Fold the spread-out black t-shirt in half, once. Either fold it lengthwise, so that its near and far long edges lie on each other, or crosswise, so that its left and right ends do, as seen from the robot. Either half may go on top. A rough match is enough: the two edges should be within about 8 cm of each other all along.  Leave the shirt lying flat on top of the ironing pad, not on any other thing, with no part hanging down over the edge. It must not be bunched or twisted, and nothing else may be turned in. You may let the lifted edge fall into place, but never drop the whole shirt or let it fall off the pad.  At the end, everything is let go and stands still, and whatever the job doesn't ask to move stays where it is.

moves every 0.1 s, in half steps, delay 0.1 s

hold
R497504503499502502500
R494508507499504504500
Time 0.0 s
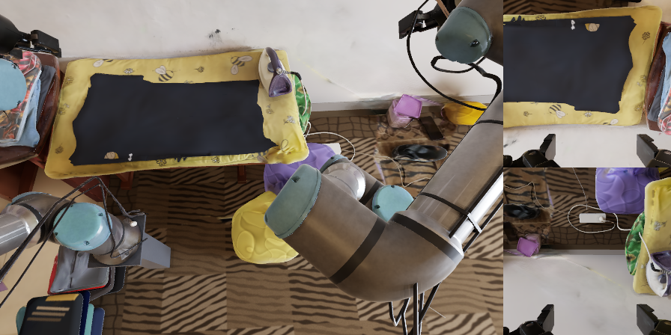C565 R604632401500587549400503495087 L374635390498588548400500496087

R488514511498506508500
R483520516497510512500
R477526522494512513500
R469532527493516517500
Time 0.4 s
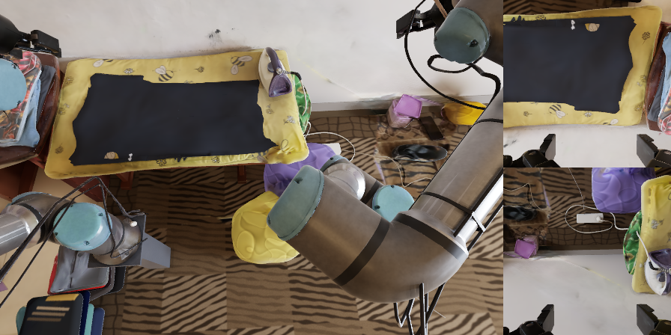C565 R602633402499588548400500498087 L374635390498588548400500496087

R464538531491518518500
R457544533490520522500
R450550538489524524500
R441556539487526525500
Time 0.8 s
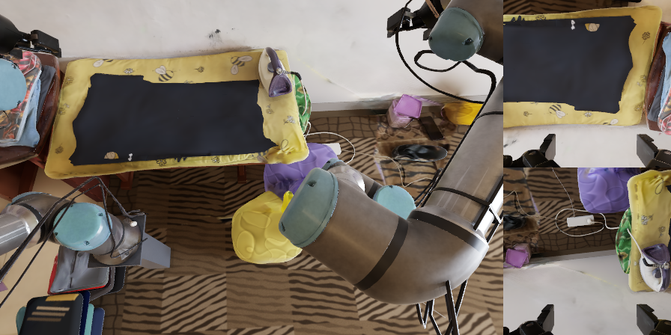C565 R598638406495589545401492506087 L374635390498588548400500496087

R432562541485528525500
R424568541482530526500
R414574540480532526500
R406580537480536526500
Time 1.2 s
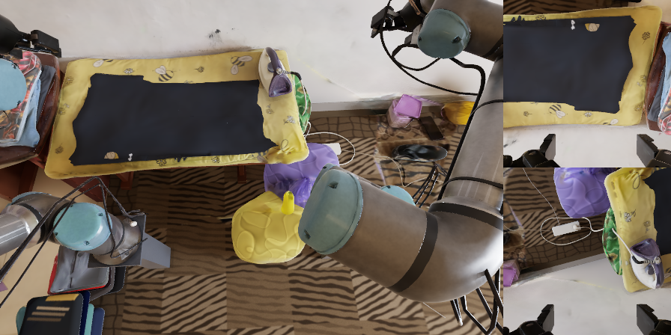C565 R589645411491591540403482519087 L374635390498588548400500496087

R396586535478538525500
R389590533476540524500
R382594528474540524500
R373598522473542521500
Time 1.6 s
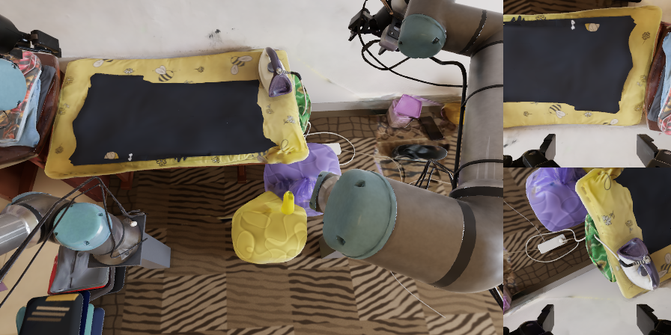C565 R577655415486593534410474535087 L374635390498588548400500496087

R367602514474544519500
R361606506472544517500
R356608496473546515500
R351612489471546513500
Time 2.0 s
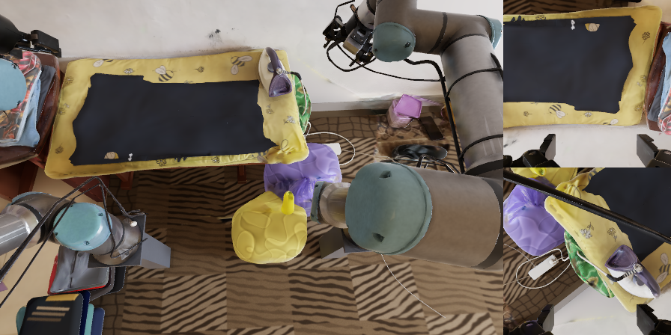C565 R561667417484595525420472554087 L374635390498588548400500496087

R350612478472546511500
R349614469473546509500
R350614459474546505500
R352616449474548503500
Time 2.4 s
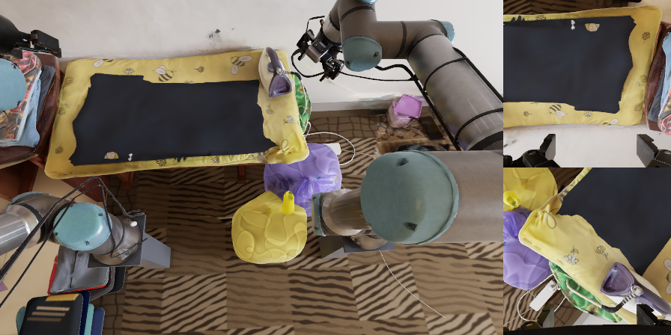C565 R543681414484597517434476571087 L374635390498588548400500496087

R354614442475548499500
R359614432476546497500
R363612425478546496500
R369610419481544494500
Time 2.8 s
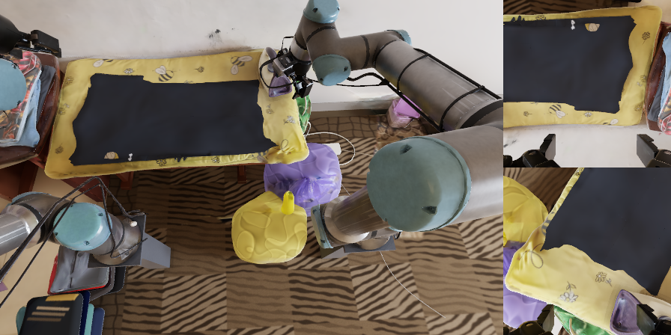C565 R526694407486599510449484585087 L374635390498588548400500496087

R377606413483544493500
R387604409485542494500
R394600405486540492500
R404594406488538490500
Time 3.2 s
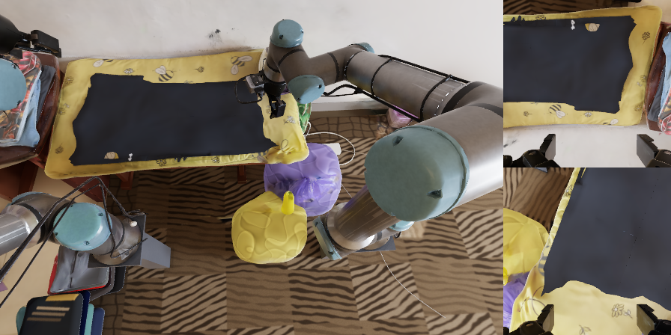C565 R511707397490599505465492593087 L374635390498588548400500496087

R413590406490536491500
R423584407490534491500
R430578411492532491500
R439572416494528492500
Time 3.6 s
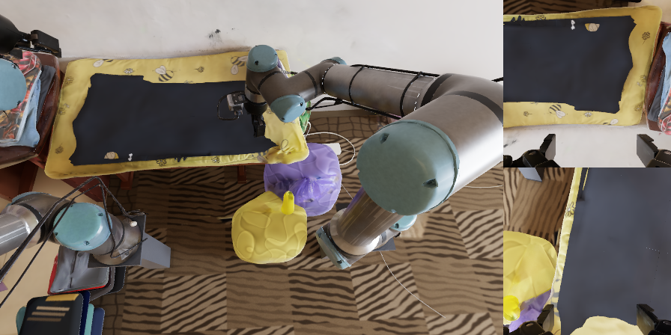C565 R501717386494600502479497598087 L374635390498588548400500496087

R448564421496526491500
R456558429496524493500
R464550438498520493500
R471542448498516493500
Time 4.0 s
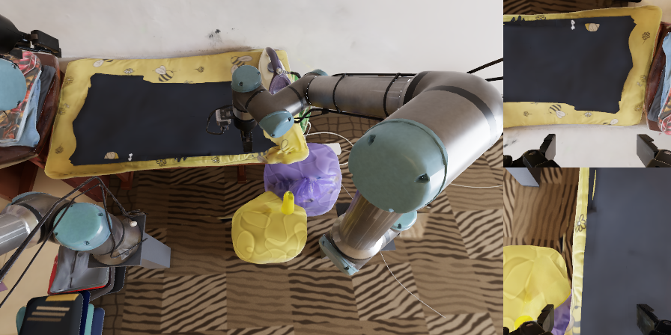C565 R494725377498600500489500599087 L374635390498588548400500496087

R479532458499512496500
R484524470499510496500
R491514481501506498500
R495510488
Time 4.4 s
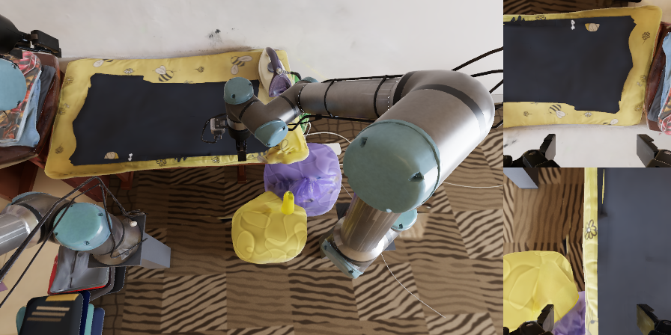C565 R492728372500600500494500600087 L374635390498588548400500496087

R497506495
R499504498
hold
hold
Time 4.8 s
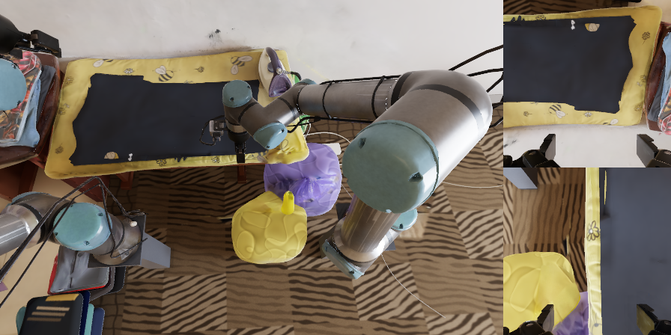C565 R492729371500600500495500600087 L374635390498588548400500496087

L499506502498498499500
L496524507497490495500
L490552512492478491500
L482588518487464486500
L473624521483448480500
L465658519480434476500
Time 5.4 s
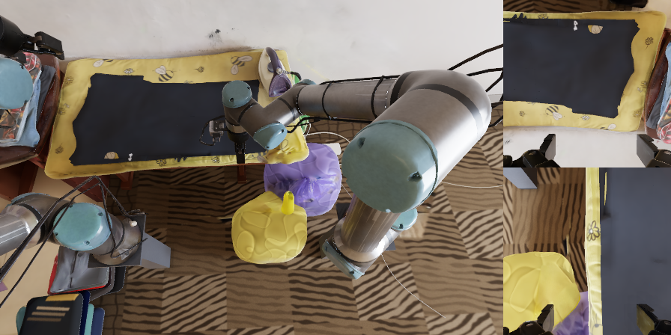C565 R492729371500600500495500600087 L373642391497590544401504486087

L454690514477422472500
L448714502473410469500
L440734485471400469500
L435746465471394469500
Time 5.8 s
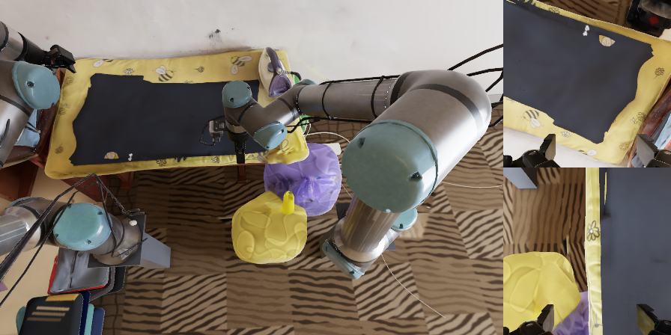C565 R492729371500600500495500600087 L367665393495594534412512453087

L433750443470388468500
L448692450478414477500
L448686433477414479500
L452680420476414481500
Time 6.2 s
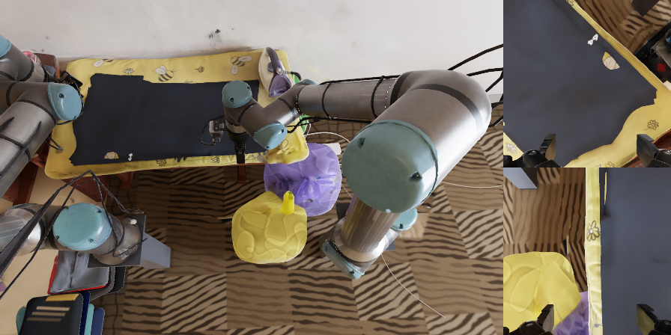C565 R492729371500600500495500600087 L360692388495598520441513421087

L452684405476408481500
L456682392474406482500
L463668390475410485500
L472644394479420488500
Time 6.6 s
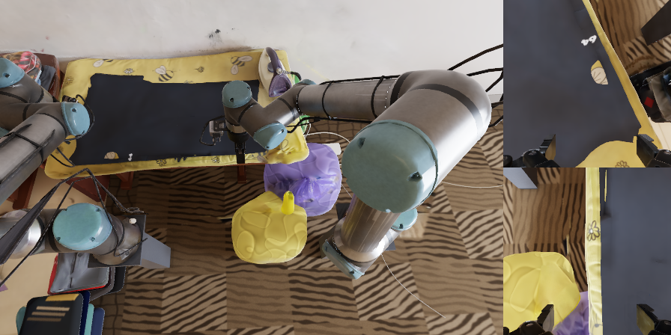C565 R492729371500600500495500600087 L354714377497600509475508404087

L479616407482434491500
L487584428487452494500
L493554452491468495500
L496530472495482496500
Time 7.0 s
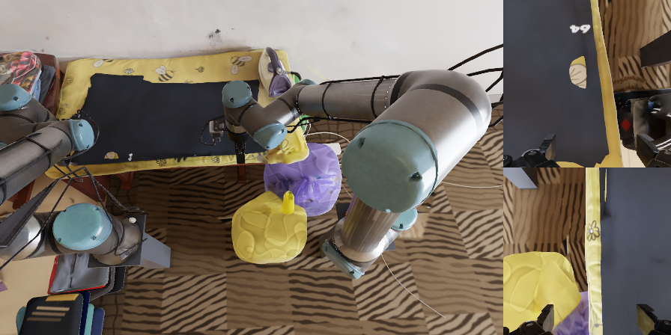C565 R492729371500600500495500600087 L352727366499600501501501400087

L498516485496490499500
L498508493
L499504496
hold
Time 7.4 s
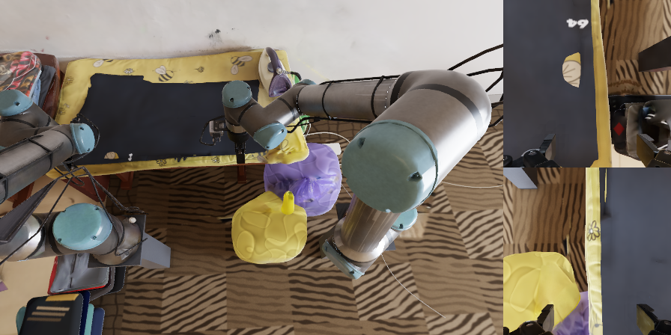C565 R492729371500600500495500600087 L352729365500600500505500400087

hold
hold
hold
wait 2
R499500502500500500467 L500502500502502501467
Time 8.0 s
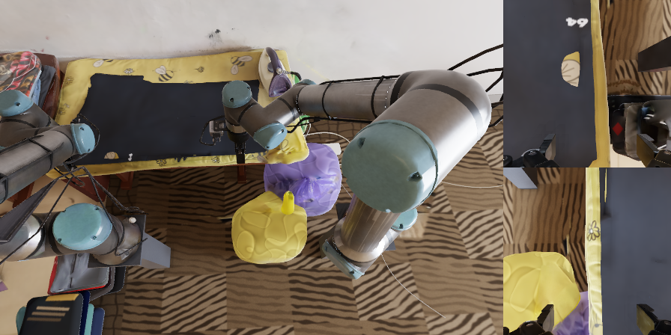C565 R492729371500600500495500600087 L352729364500600499505499400087

R499502502500500500467 L501502502502502499467
R501504504500500500467 L501504502502502499467
R501504504 L501504502
R500506506500500500477 L502506501500500500476
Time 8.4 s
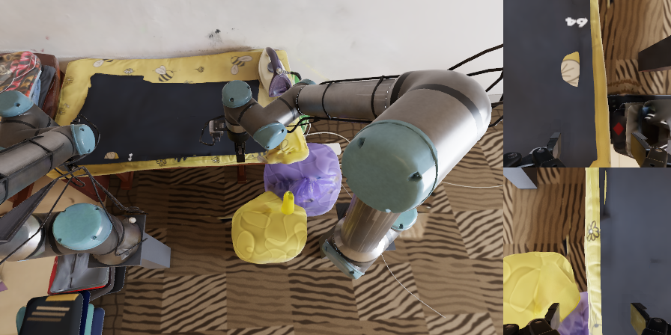C565 R492729372500600500495500600061 L352729364500600500504500400064

R500508506498500499493 L500506500500500500491
R500508506 L500506500
R500508506 L500506500
R500508506 L500506500
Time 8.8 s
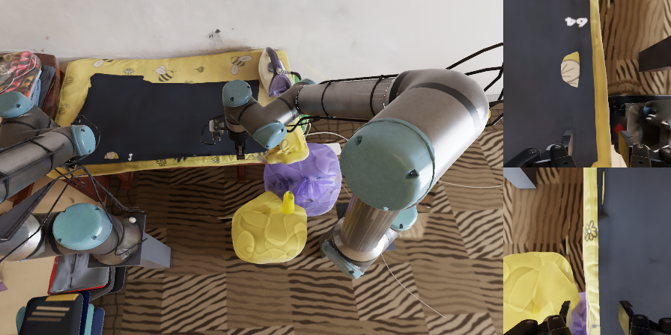C565 R491730373500600500495500600054 L352730364500600500504500400054

R501508504 L500506500
R501508504 L500506500
R501508504 L500506500
R500508506 L500506500
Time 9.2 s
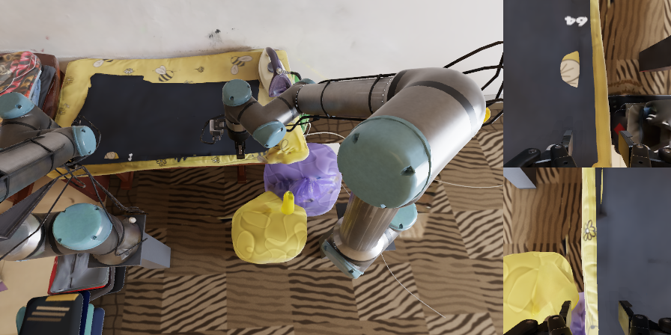C565 R492730373500600500495500600054 L352731364500600500504500400054

R500508506 L500506500
R500508506 L500506500
R500508506 L500506500
R500508506 L500506500
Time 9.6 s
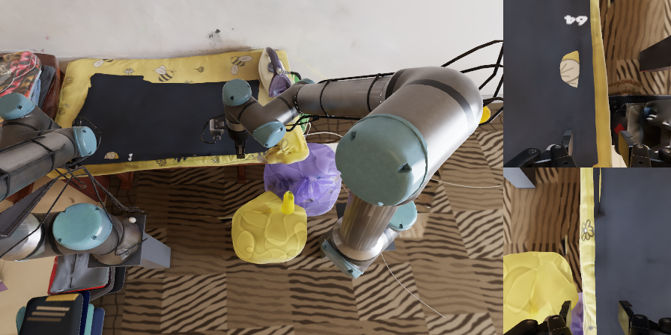C565 R492731374500600500495500600054 L352731364500600500504500400054

R500508506 L500506500
R500508506 L500506500
R499506504 L500506500
R499508502 L500506500
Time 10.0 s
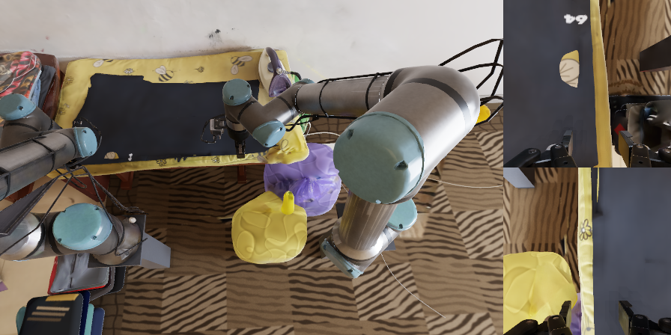C565 R492732375500600500495500600054 L352732364500600500504500400054

R499508502 L499506502
R500508500 L499508502
R500510500 L500508500
R500510500 L500508500
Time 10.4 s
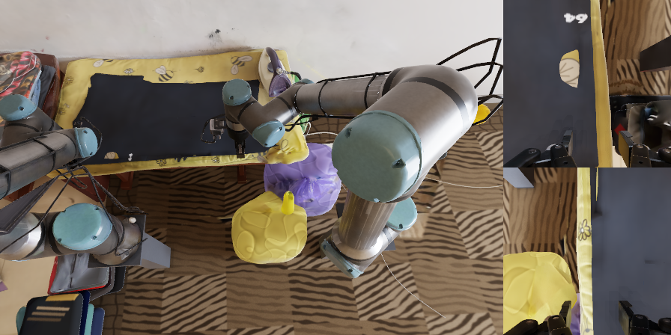C565 R491732375500600500495500600054 L352733364500600500504500400054

R502510501 L500508500
R502512499 L500508500
R502510499 L500506500
R502510499 L500508500
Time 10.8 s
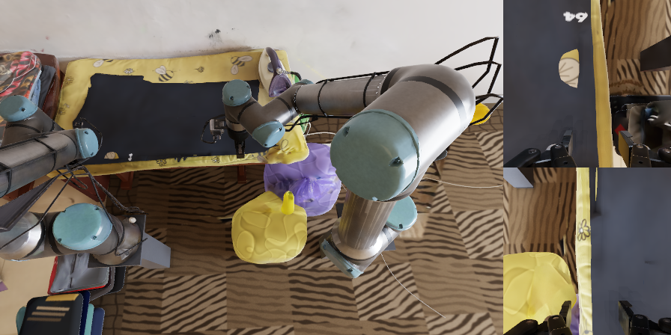C565 R491733375500600500495500600054 L352734364500600500504500400054

R502510499 L500508500
R501510498 L500508500
R501510498 L500508500
R501510498 L500508500
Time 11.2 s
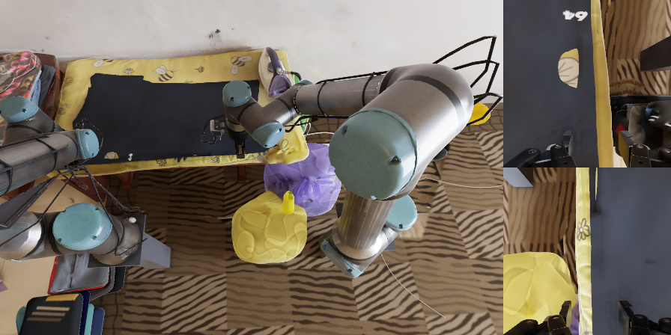C565 R491734375500600500495500600054 L352735364500600500504500400054

R501510496 L500508500
R501512496 L500508500
R503510497 L500506500
R503510497 L500506500
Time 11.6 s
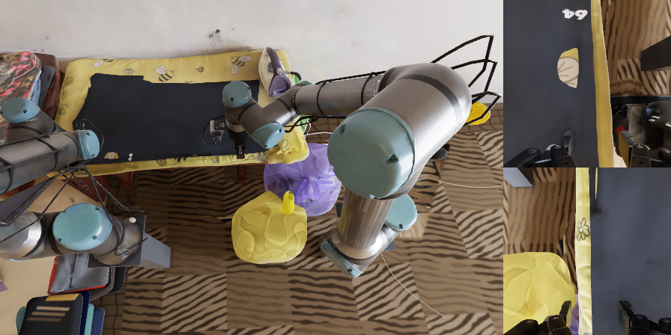C565 R491735375500600500495500600054 L352736364500600500504500400054

R501510498 L500508500
R501510498 L500508500
R501510498 L500508500
R501512498 L500508500
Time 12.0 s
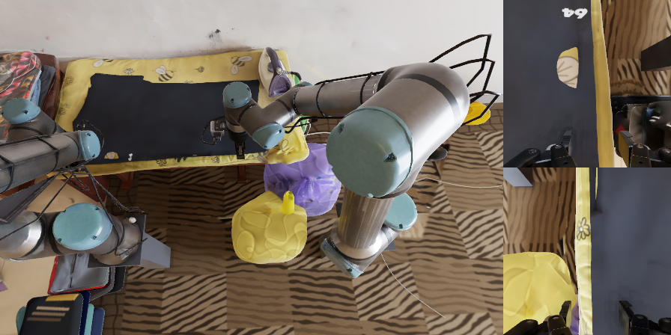C565 R491735375500600500495500600054 L352737364500600500504500400054

R501512496 L500508500
R501512496 L500508500
R503510497 L500506500
R503510497 L500508500
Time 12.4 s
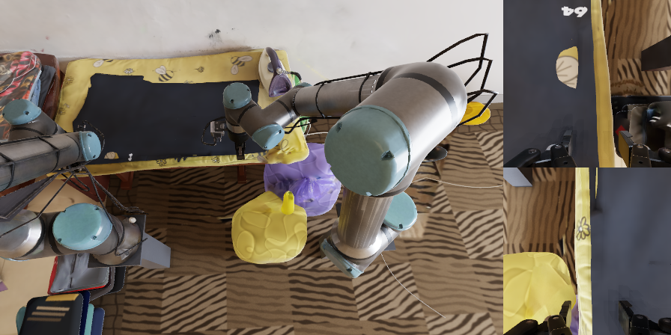C565 R491736375500600500495500600054 L352737364500600500504500400054

R501510498 L500508500
R501510498 L500508500
R501510498 L500508500
R501510498 L500508500
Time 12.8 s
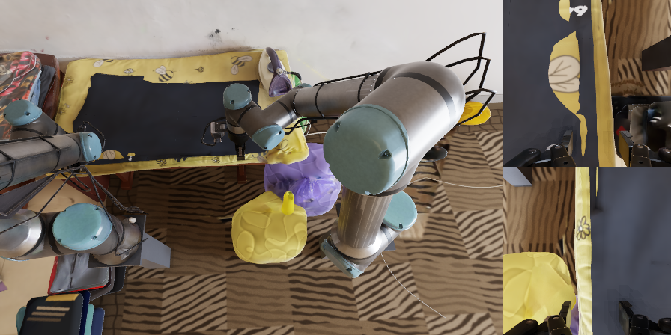C565 R491737375500600500495500600054 L352738364500600500504500400054

R500500500 L500500500
L500500500
hold
hold
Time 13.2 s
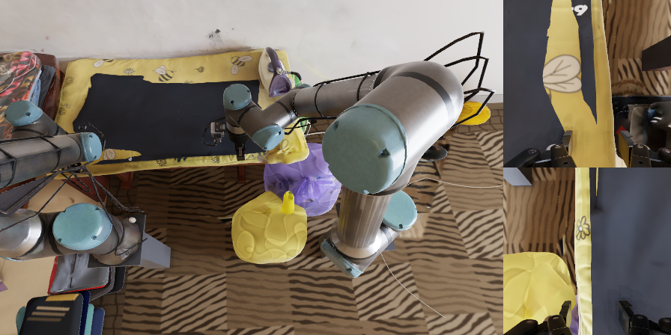C565 R491737375500600500495500600054 L352739364500600500504500400054

R500498500500500500472 L500496500500500500472
R500496500500500500472 L500494500500500500472
R500496500500500500460 L500496500500500500460
R500498500500500500460 L499496502500500500460
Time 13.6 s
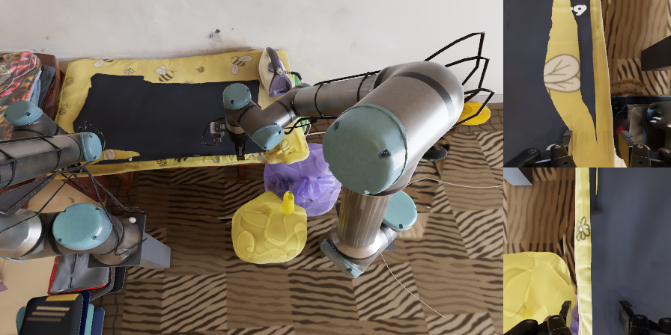C565 R491737375500600499495501600043 L352738364500600500504500400045

R500500500500500500460 L499498502500500500460
R500500500500500500472 L500500500500500500470
R500500500500500500481 L499500502500500500480
R500500500500500500486 L499500502500500500485
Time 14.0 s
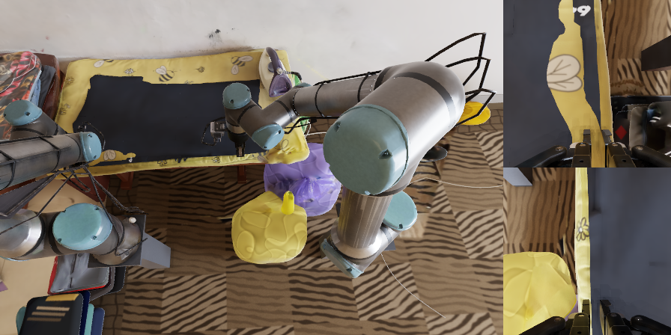C565 R491737375500600499495501600010 L352738364500600500504500400009

R500500500500500500490 L499500502500500500490
R500500500500500500490 L499500502500500500491
R500500500500500500490 L499500502500500500491
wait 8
R500476494 L500470494
R498450485 L498442487496498499491
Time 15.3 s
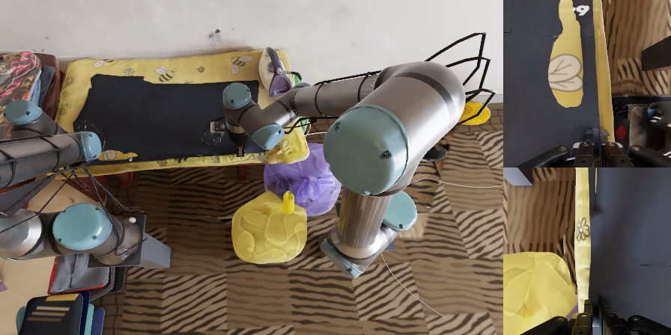C565 R491736375500600499495501600010 L352738364500600500504500400009

R497412468496500501490 L496402472494498500491
R495384453492500500490 L493370459492498500491
R492364440490498499490 L492348448490498499491
R491352431490498499490 L490334439490498499491
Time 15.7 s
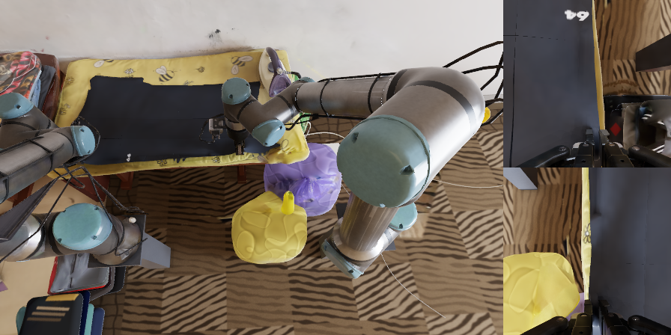C565 R491726372500600498495502600010 L351726361500600497505497400009

R489346430490498499490 L488326440490498499491
R491380445492498500491 L490364454492498500491
R491378452492500500491 L489362457492498500491
R491380473492500500491 L489364480492500500491
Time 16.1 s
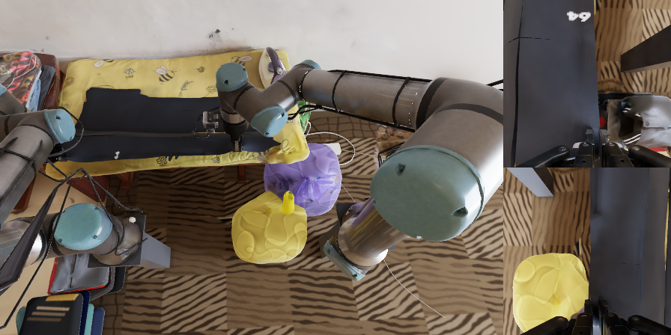C565 R489709364500600494494506600009 L350708355501600493506493400009

R490374491492500500491 L490356499492500500491
R491400510490500499491 L491384518492500500491
R493428525490500499491 L493416531492500500491
R496456536492500500491 L495448540492500500491
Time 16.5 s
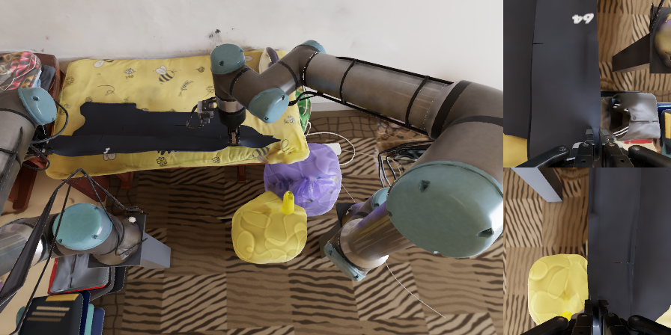C565 R488696364500600490494510599009 L349692355501600490506490401009

R497476541492500500491 L496472544492500500491
R498488543492500500491 L497484547492500500491
R497494545490500499491 L498488549492500500491
R497496545490500499491 L498492549492500500491
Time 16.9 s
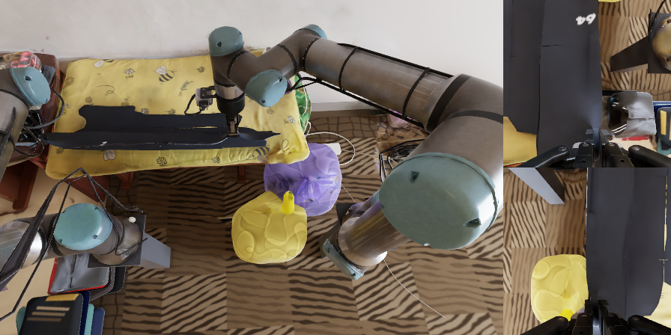C565 R488692368500599487494513599009 L348689360501599487506487401009

R497496545490500499491 L498492549492500500491
R497498545492500500491 L498494549492500500491
R497500545492500500491 L498496549492500500491
R497502545492500498491 L498498549492500500491
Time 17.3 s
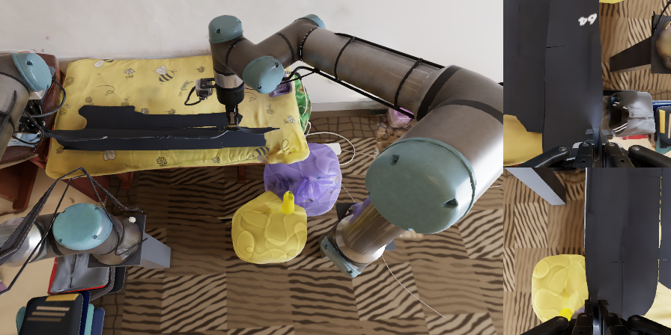C565 R488692374500599483494517598009 L348688366501599483506483402009

R499502548492500498491 L498498549490500499491
R499502548490500497491 L498498549490500499491
R499502548490500499491 L498498549490500499491
R497504547490500499491 L498500549492500500490
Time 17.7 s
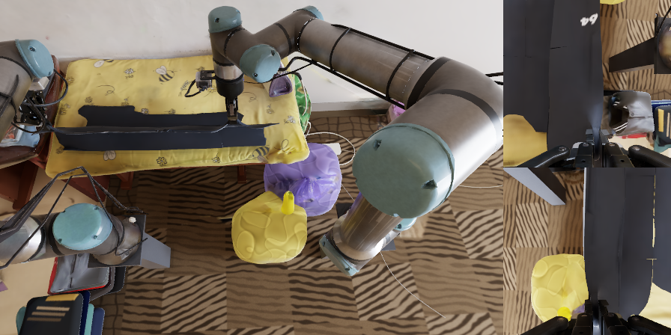C565 R487692380501598480494520598009 L347688372502598480506479402009

R497504545490500499491 L498500549492500500490
R497506545492500500491 L498502549492500500490
R497508545492500500491 L499504548492500500491
R497510545492500500491 L499508548492500500491
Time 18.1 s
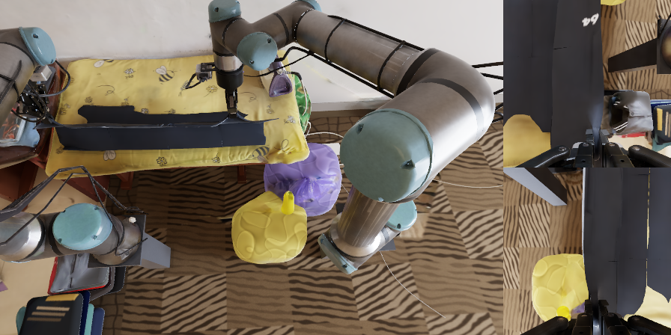C565 R487692385501597477494524597009 L347688378502597476505476403009

R497512545492500500491 L499510548492500500491
R497512545490500499491 L498510549492500500491
R497512545490500499491 L498510549492500500490
R497512545490500499491 L500510550492500500491
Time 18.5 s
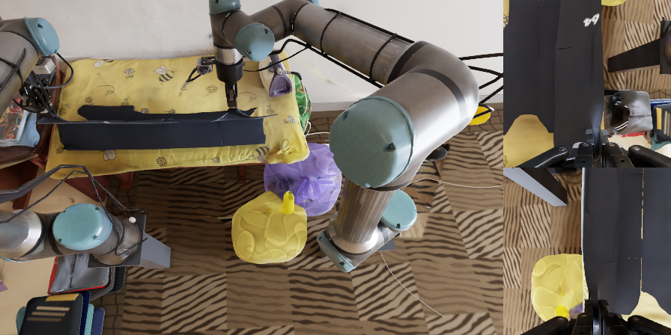C565 R487693390501596473494527596009 L347689384502596473505473404009

R497512545490500499491 L499510548492500500491
R498516543492500500491 L499514548492500500491
R498518543492500500491 L499516546492500500491
R499520541492500500491 L499518546492500500491
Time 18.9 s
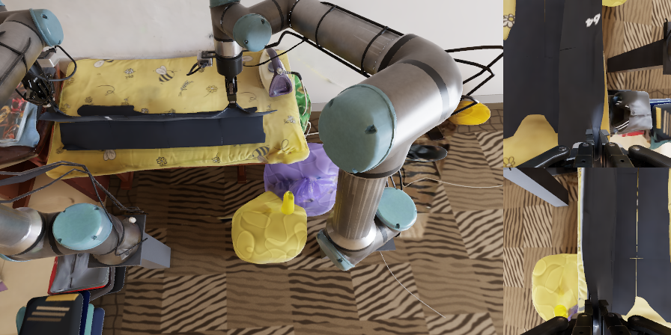C565 R486694396502595470494530595009 L346690389502595470505470405009

R499522541492500500491 L499520546492500500491
R499522541490500499491 L499522546490500499491
R499522541490500499491 L499522546490500499491
R499522541490500499491 L499522546489500501491
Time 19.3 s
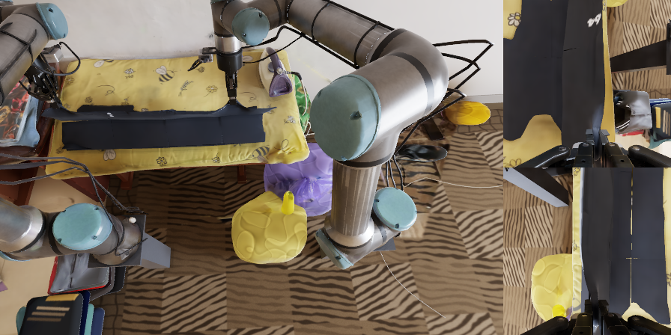C565 R486696401502594466494534594009 L346693395502594466505466406009

R497522541490500499491 L500522544491500502491
R497526541492500500491 L500524544492500500491
R497528539492500500491 L499526541492500500491
R498530537492500500491 L499528539492500500491
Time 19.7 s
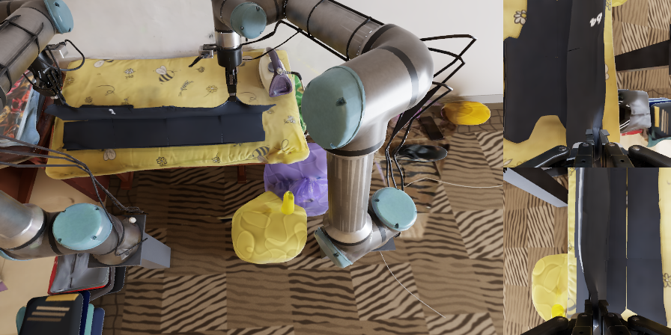C565 R486699406502593463494537593009 L346696400502593463505463407009

R498530537492500500491 L499530539492500500491
R498532535490500499491 L499530539492500500491
R498532535490500499491 L499532539492500500491
R498532535490500499491 L499532539492500500491
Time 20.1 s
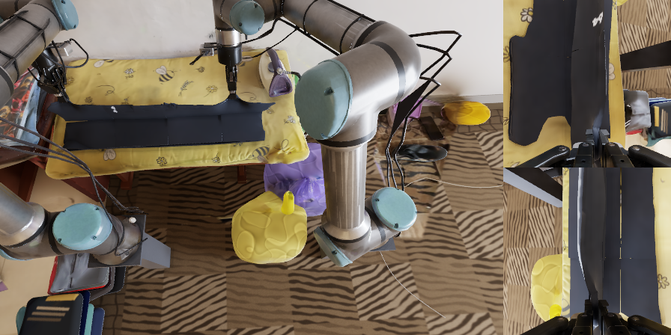C565 R486702410502592460495540591009 L346699405502592460505460409009

R498532535490500499491 L500532537492500500491
R498534535492500500491 L500534537492500500491
R499536533492500500491 L500534535492500500491
R499538531492500500491 L501536534490500499491
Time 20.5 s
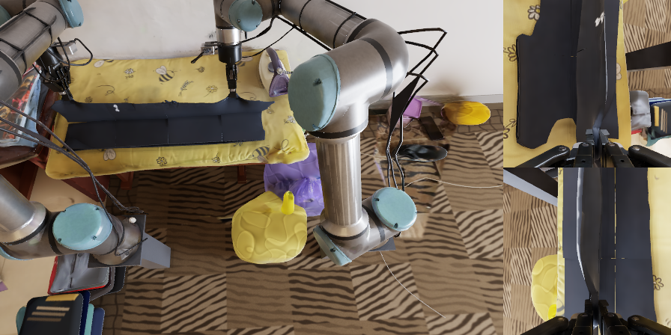C565 R486705414502590457495543590009 L345703409503590457505457410009

R497538530492500500491 L501536534490500499491
R498538529490500499491 L501538532490500499491
R498538529490500499491 L501538532492500500491
R498540529490500499492 L501538532492500500491
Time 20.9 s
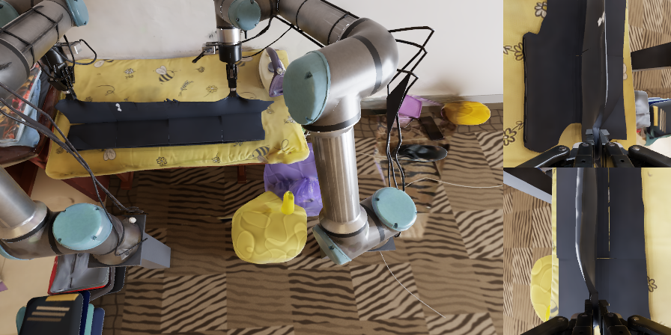C565 R485709418502589454495546588009 L345707413503588453505453412009

R498538529492500500492 L501538532492500500491
R498532522494500498492 L501530525494500500491
R498530520494500498492 L502528523494500500491
R499528516494500498492 L500526521494500500491
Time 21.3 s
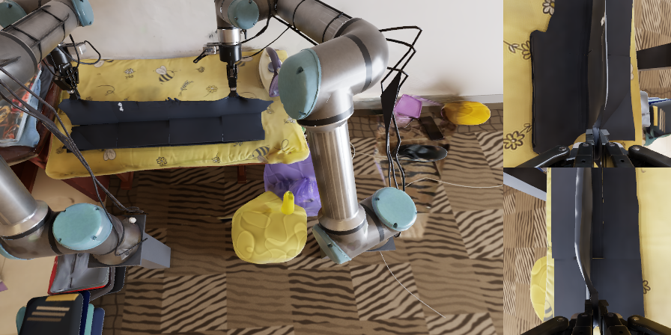C565 R485713421503587451495549587009 L345711416503587451505451413009

R499528516494500500492 L501526519494500500490
R499528516494500500492 L501526519494500500490
R500528515494500500492 L501526517
R498526514494500500492 L501524517
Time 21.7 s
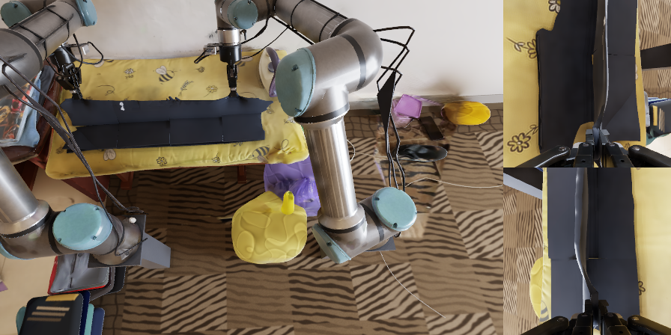C565 R485716423503586449495551586009 L345714419503586449505449414009

R499524512 L502522515496500501491
R499522512 L502520513
R499520510496500499492 L501518513496500499491
R500518508 L501516511
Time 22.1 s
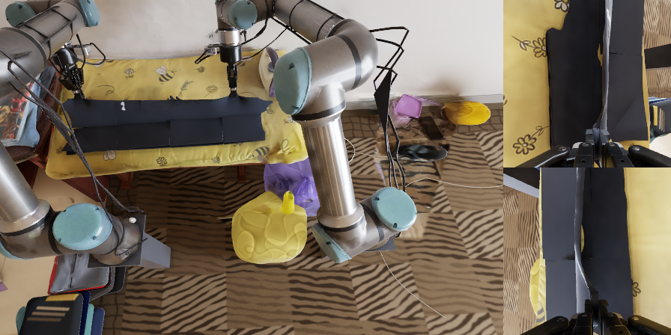C565 R485718425503585448495552585009 L345717420503585448505448415009

R500518508496500499492 L502514509496500499491
R500516508 L502514509
R498516506 L502512507
R498514506496500499492 L502512507
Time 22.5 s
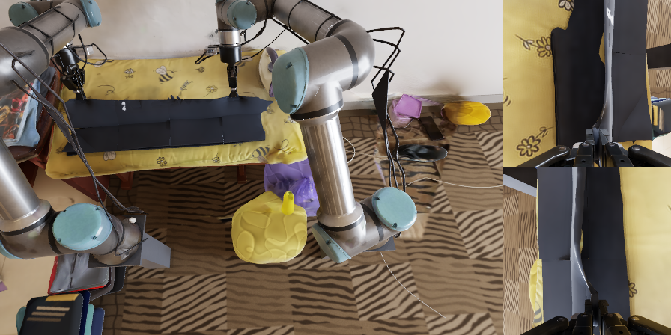C565 R485720426503585447495553585009 L345719422503585447505447416009

R499512504 L502510507496500499491
R499512504 L502510507
R499512504 L503508505
R499512504 L503508505
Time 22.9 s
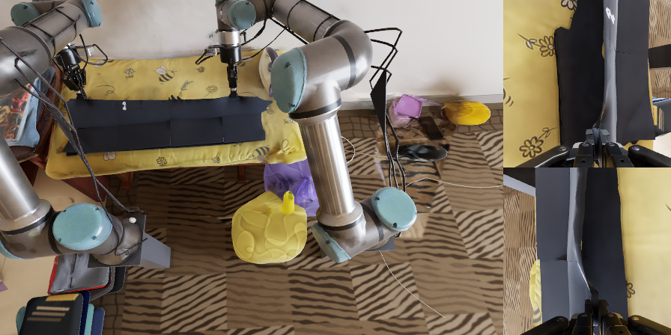C565 R485721426503584446495554584009 L345720422503584446505446416009

R499512504498500501492 L503508505
R499510504 L503508505
R499510504 L503508505
R499510504 L503508505
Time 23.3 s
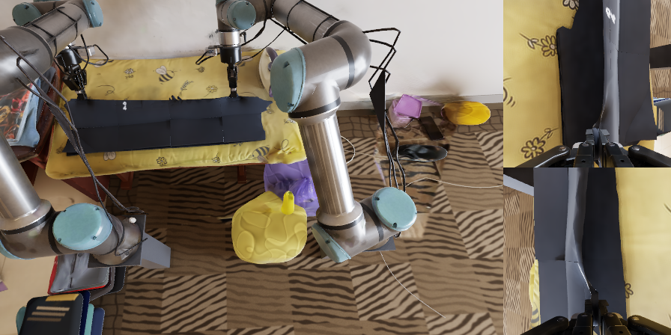C565 R485722427503584446495554584009 L345721423503584445505445416009

R499510504 L503508505498500499491
R499510504496500499492 L503508505
R499510504 L503506505
R499510502 L503506505
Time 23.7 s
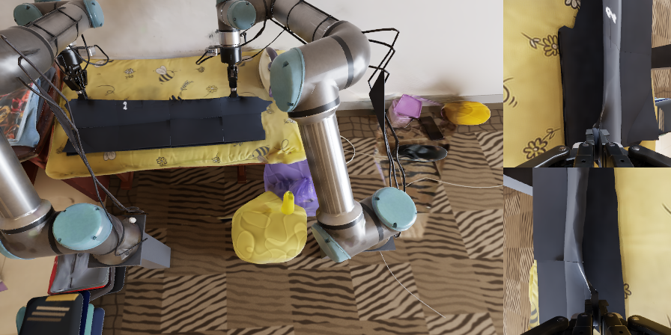C565 R485722427503584445495555583009 L345721423503583445505445417009

R499508502 L503504503
R500506500 L503502503
R500506500
R500504500
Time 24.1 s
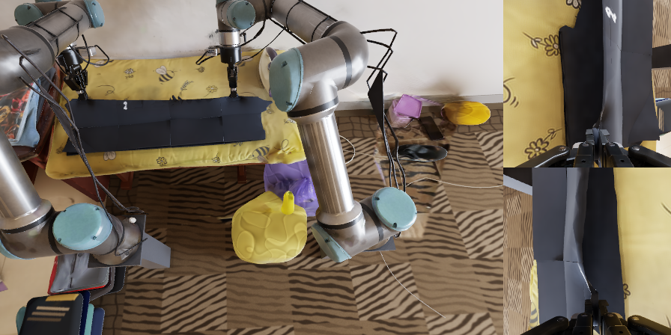C565 R485723428504583444495556583009 L345722424503583445505445417009

R500504500
hold
hold
hold
hold
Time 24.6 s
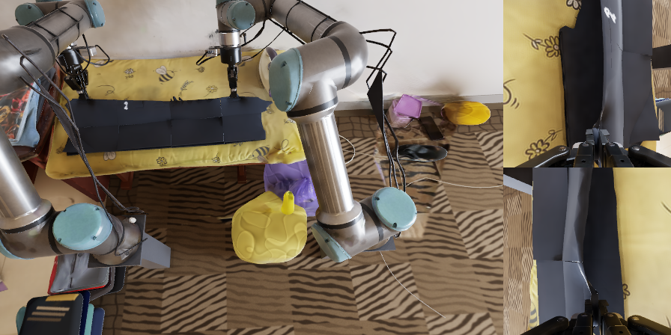C565 R485724428504583444495556583009 L345722424504583445505444417009

hold
hold
hold
R500500500500500500518 L498500499499500502517
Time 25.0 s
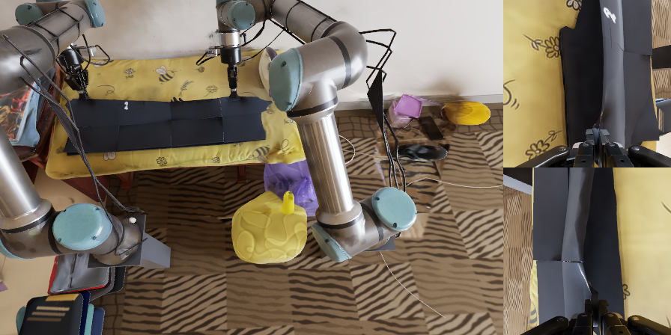C565 R485724428504583444495556583009 L345722424504583445505444417009

R500500500500500500518 L498500499499500502517
R500500500500500500518 L498500499499500502517
R500500500500500500518 L498500499500500500517
R500500500500500500513 L498500499500500500513
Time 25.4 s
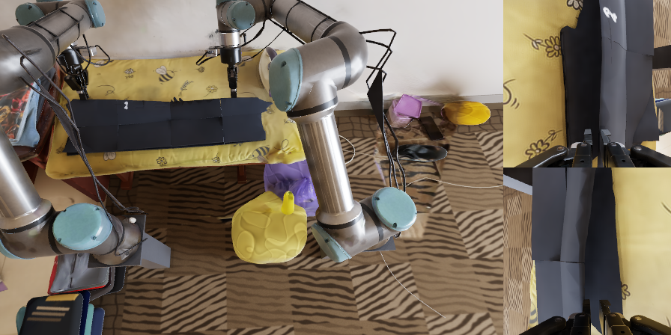C565 R485724428503583444495556583027 L345722424503583444505444417026

hold
hold
hold
hold
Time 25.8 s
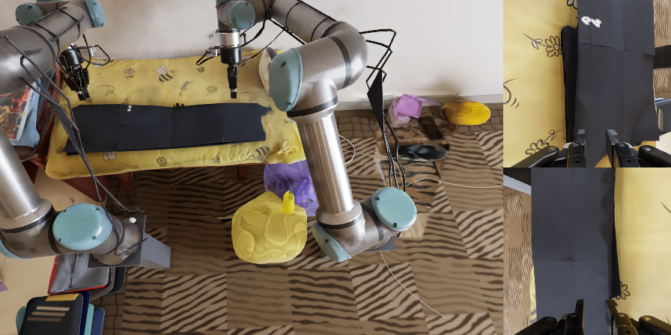C565 R485724428503583444495556583026 L345722424503583444505444417026

hold
hold
hold
R500478506504500501508 L500478506504500499509
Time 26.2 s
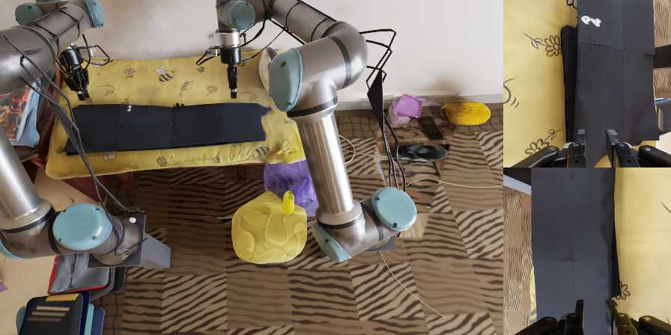C565 R485724428503583444495556583026 L345722424503583444505444417026

R500456515508500500509 L500456515508500500509
R498412520522500502522 L500414521521500500522
R499374527535500502522 L501374527535500502522
R500344523547500503530 L501344525545500503530
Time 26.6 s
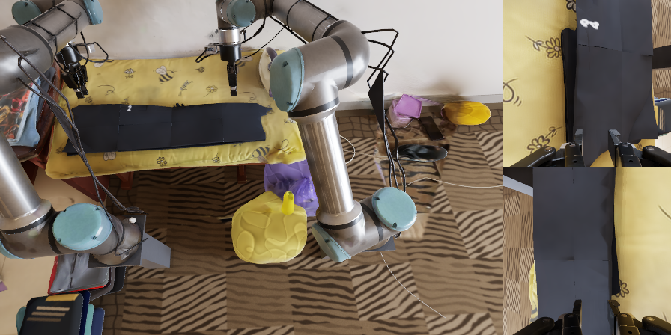C565 R485717430503586448495552585035 L345716425503586448505448415035

R499326516553500503527 L500326521553500503526
R501330511553500503527 L501330513551500502527
R500336506549500502521 L500338508549500502522
R501380502537500502514 L501380502537500502514
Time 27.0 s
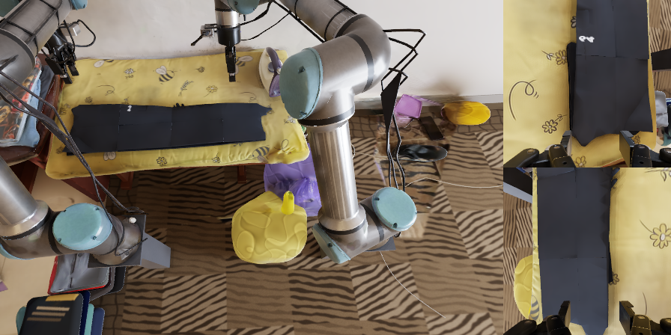C565 R485698432502595468495532594061 L345696428502595467506467406061

R500418500525500501509 L502420501525500501509
R500454500515500500500 L502454499514500502500
R500476500506500500500 L501476498506500500500
R500488500 L500488500
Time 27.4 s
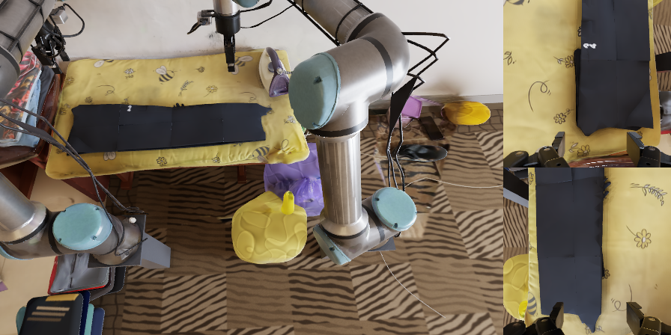C565 R485688432502597477495523597070 L345687428502597477506477403070

R501494498 L500492500
R501494498 L500496500
R500496500
hold
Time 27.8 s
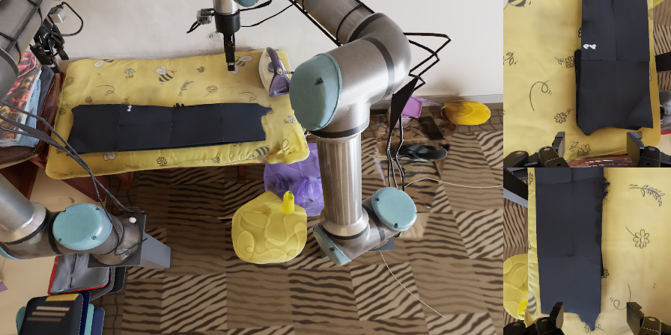C565 R485688432502597478495522597070 L345686428502597477506477403070

hold
hold
hold
hold
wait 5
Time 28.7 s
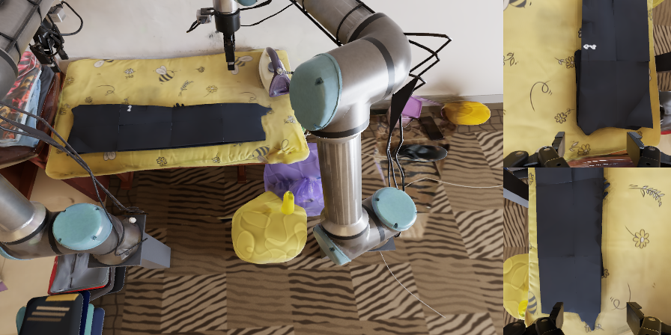C565 R485687432502597478494522597070 L345686428502597478506478403070

hold
hold
hold
hold
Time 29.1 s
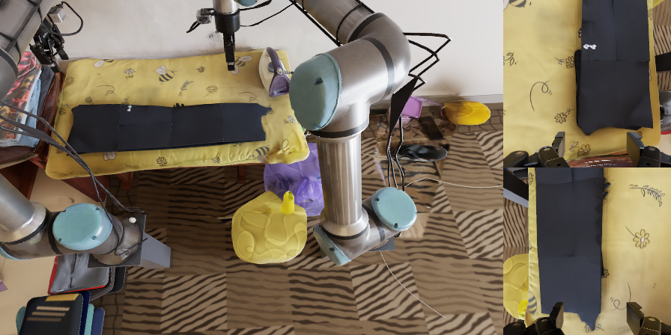C565 R485688432502597477494523597070 L345686428502597477506477403070

hold
hold
hold
hold
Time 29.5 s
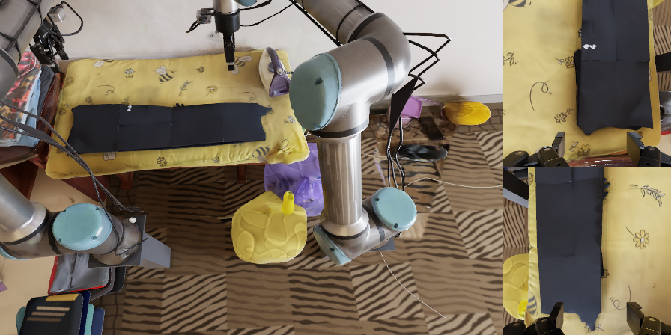C565 R485688432502597478494523597070 L345686428502597477506477403070

done
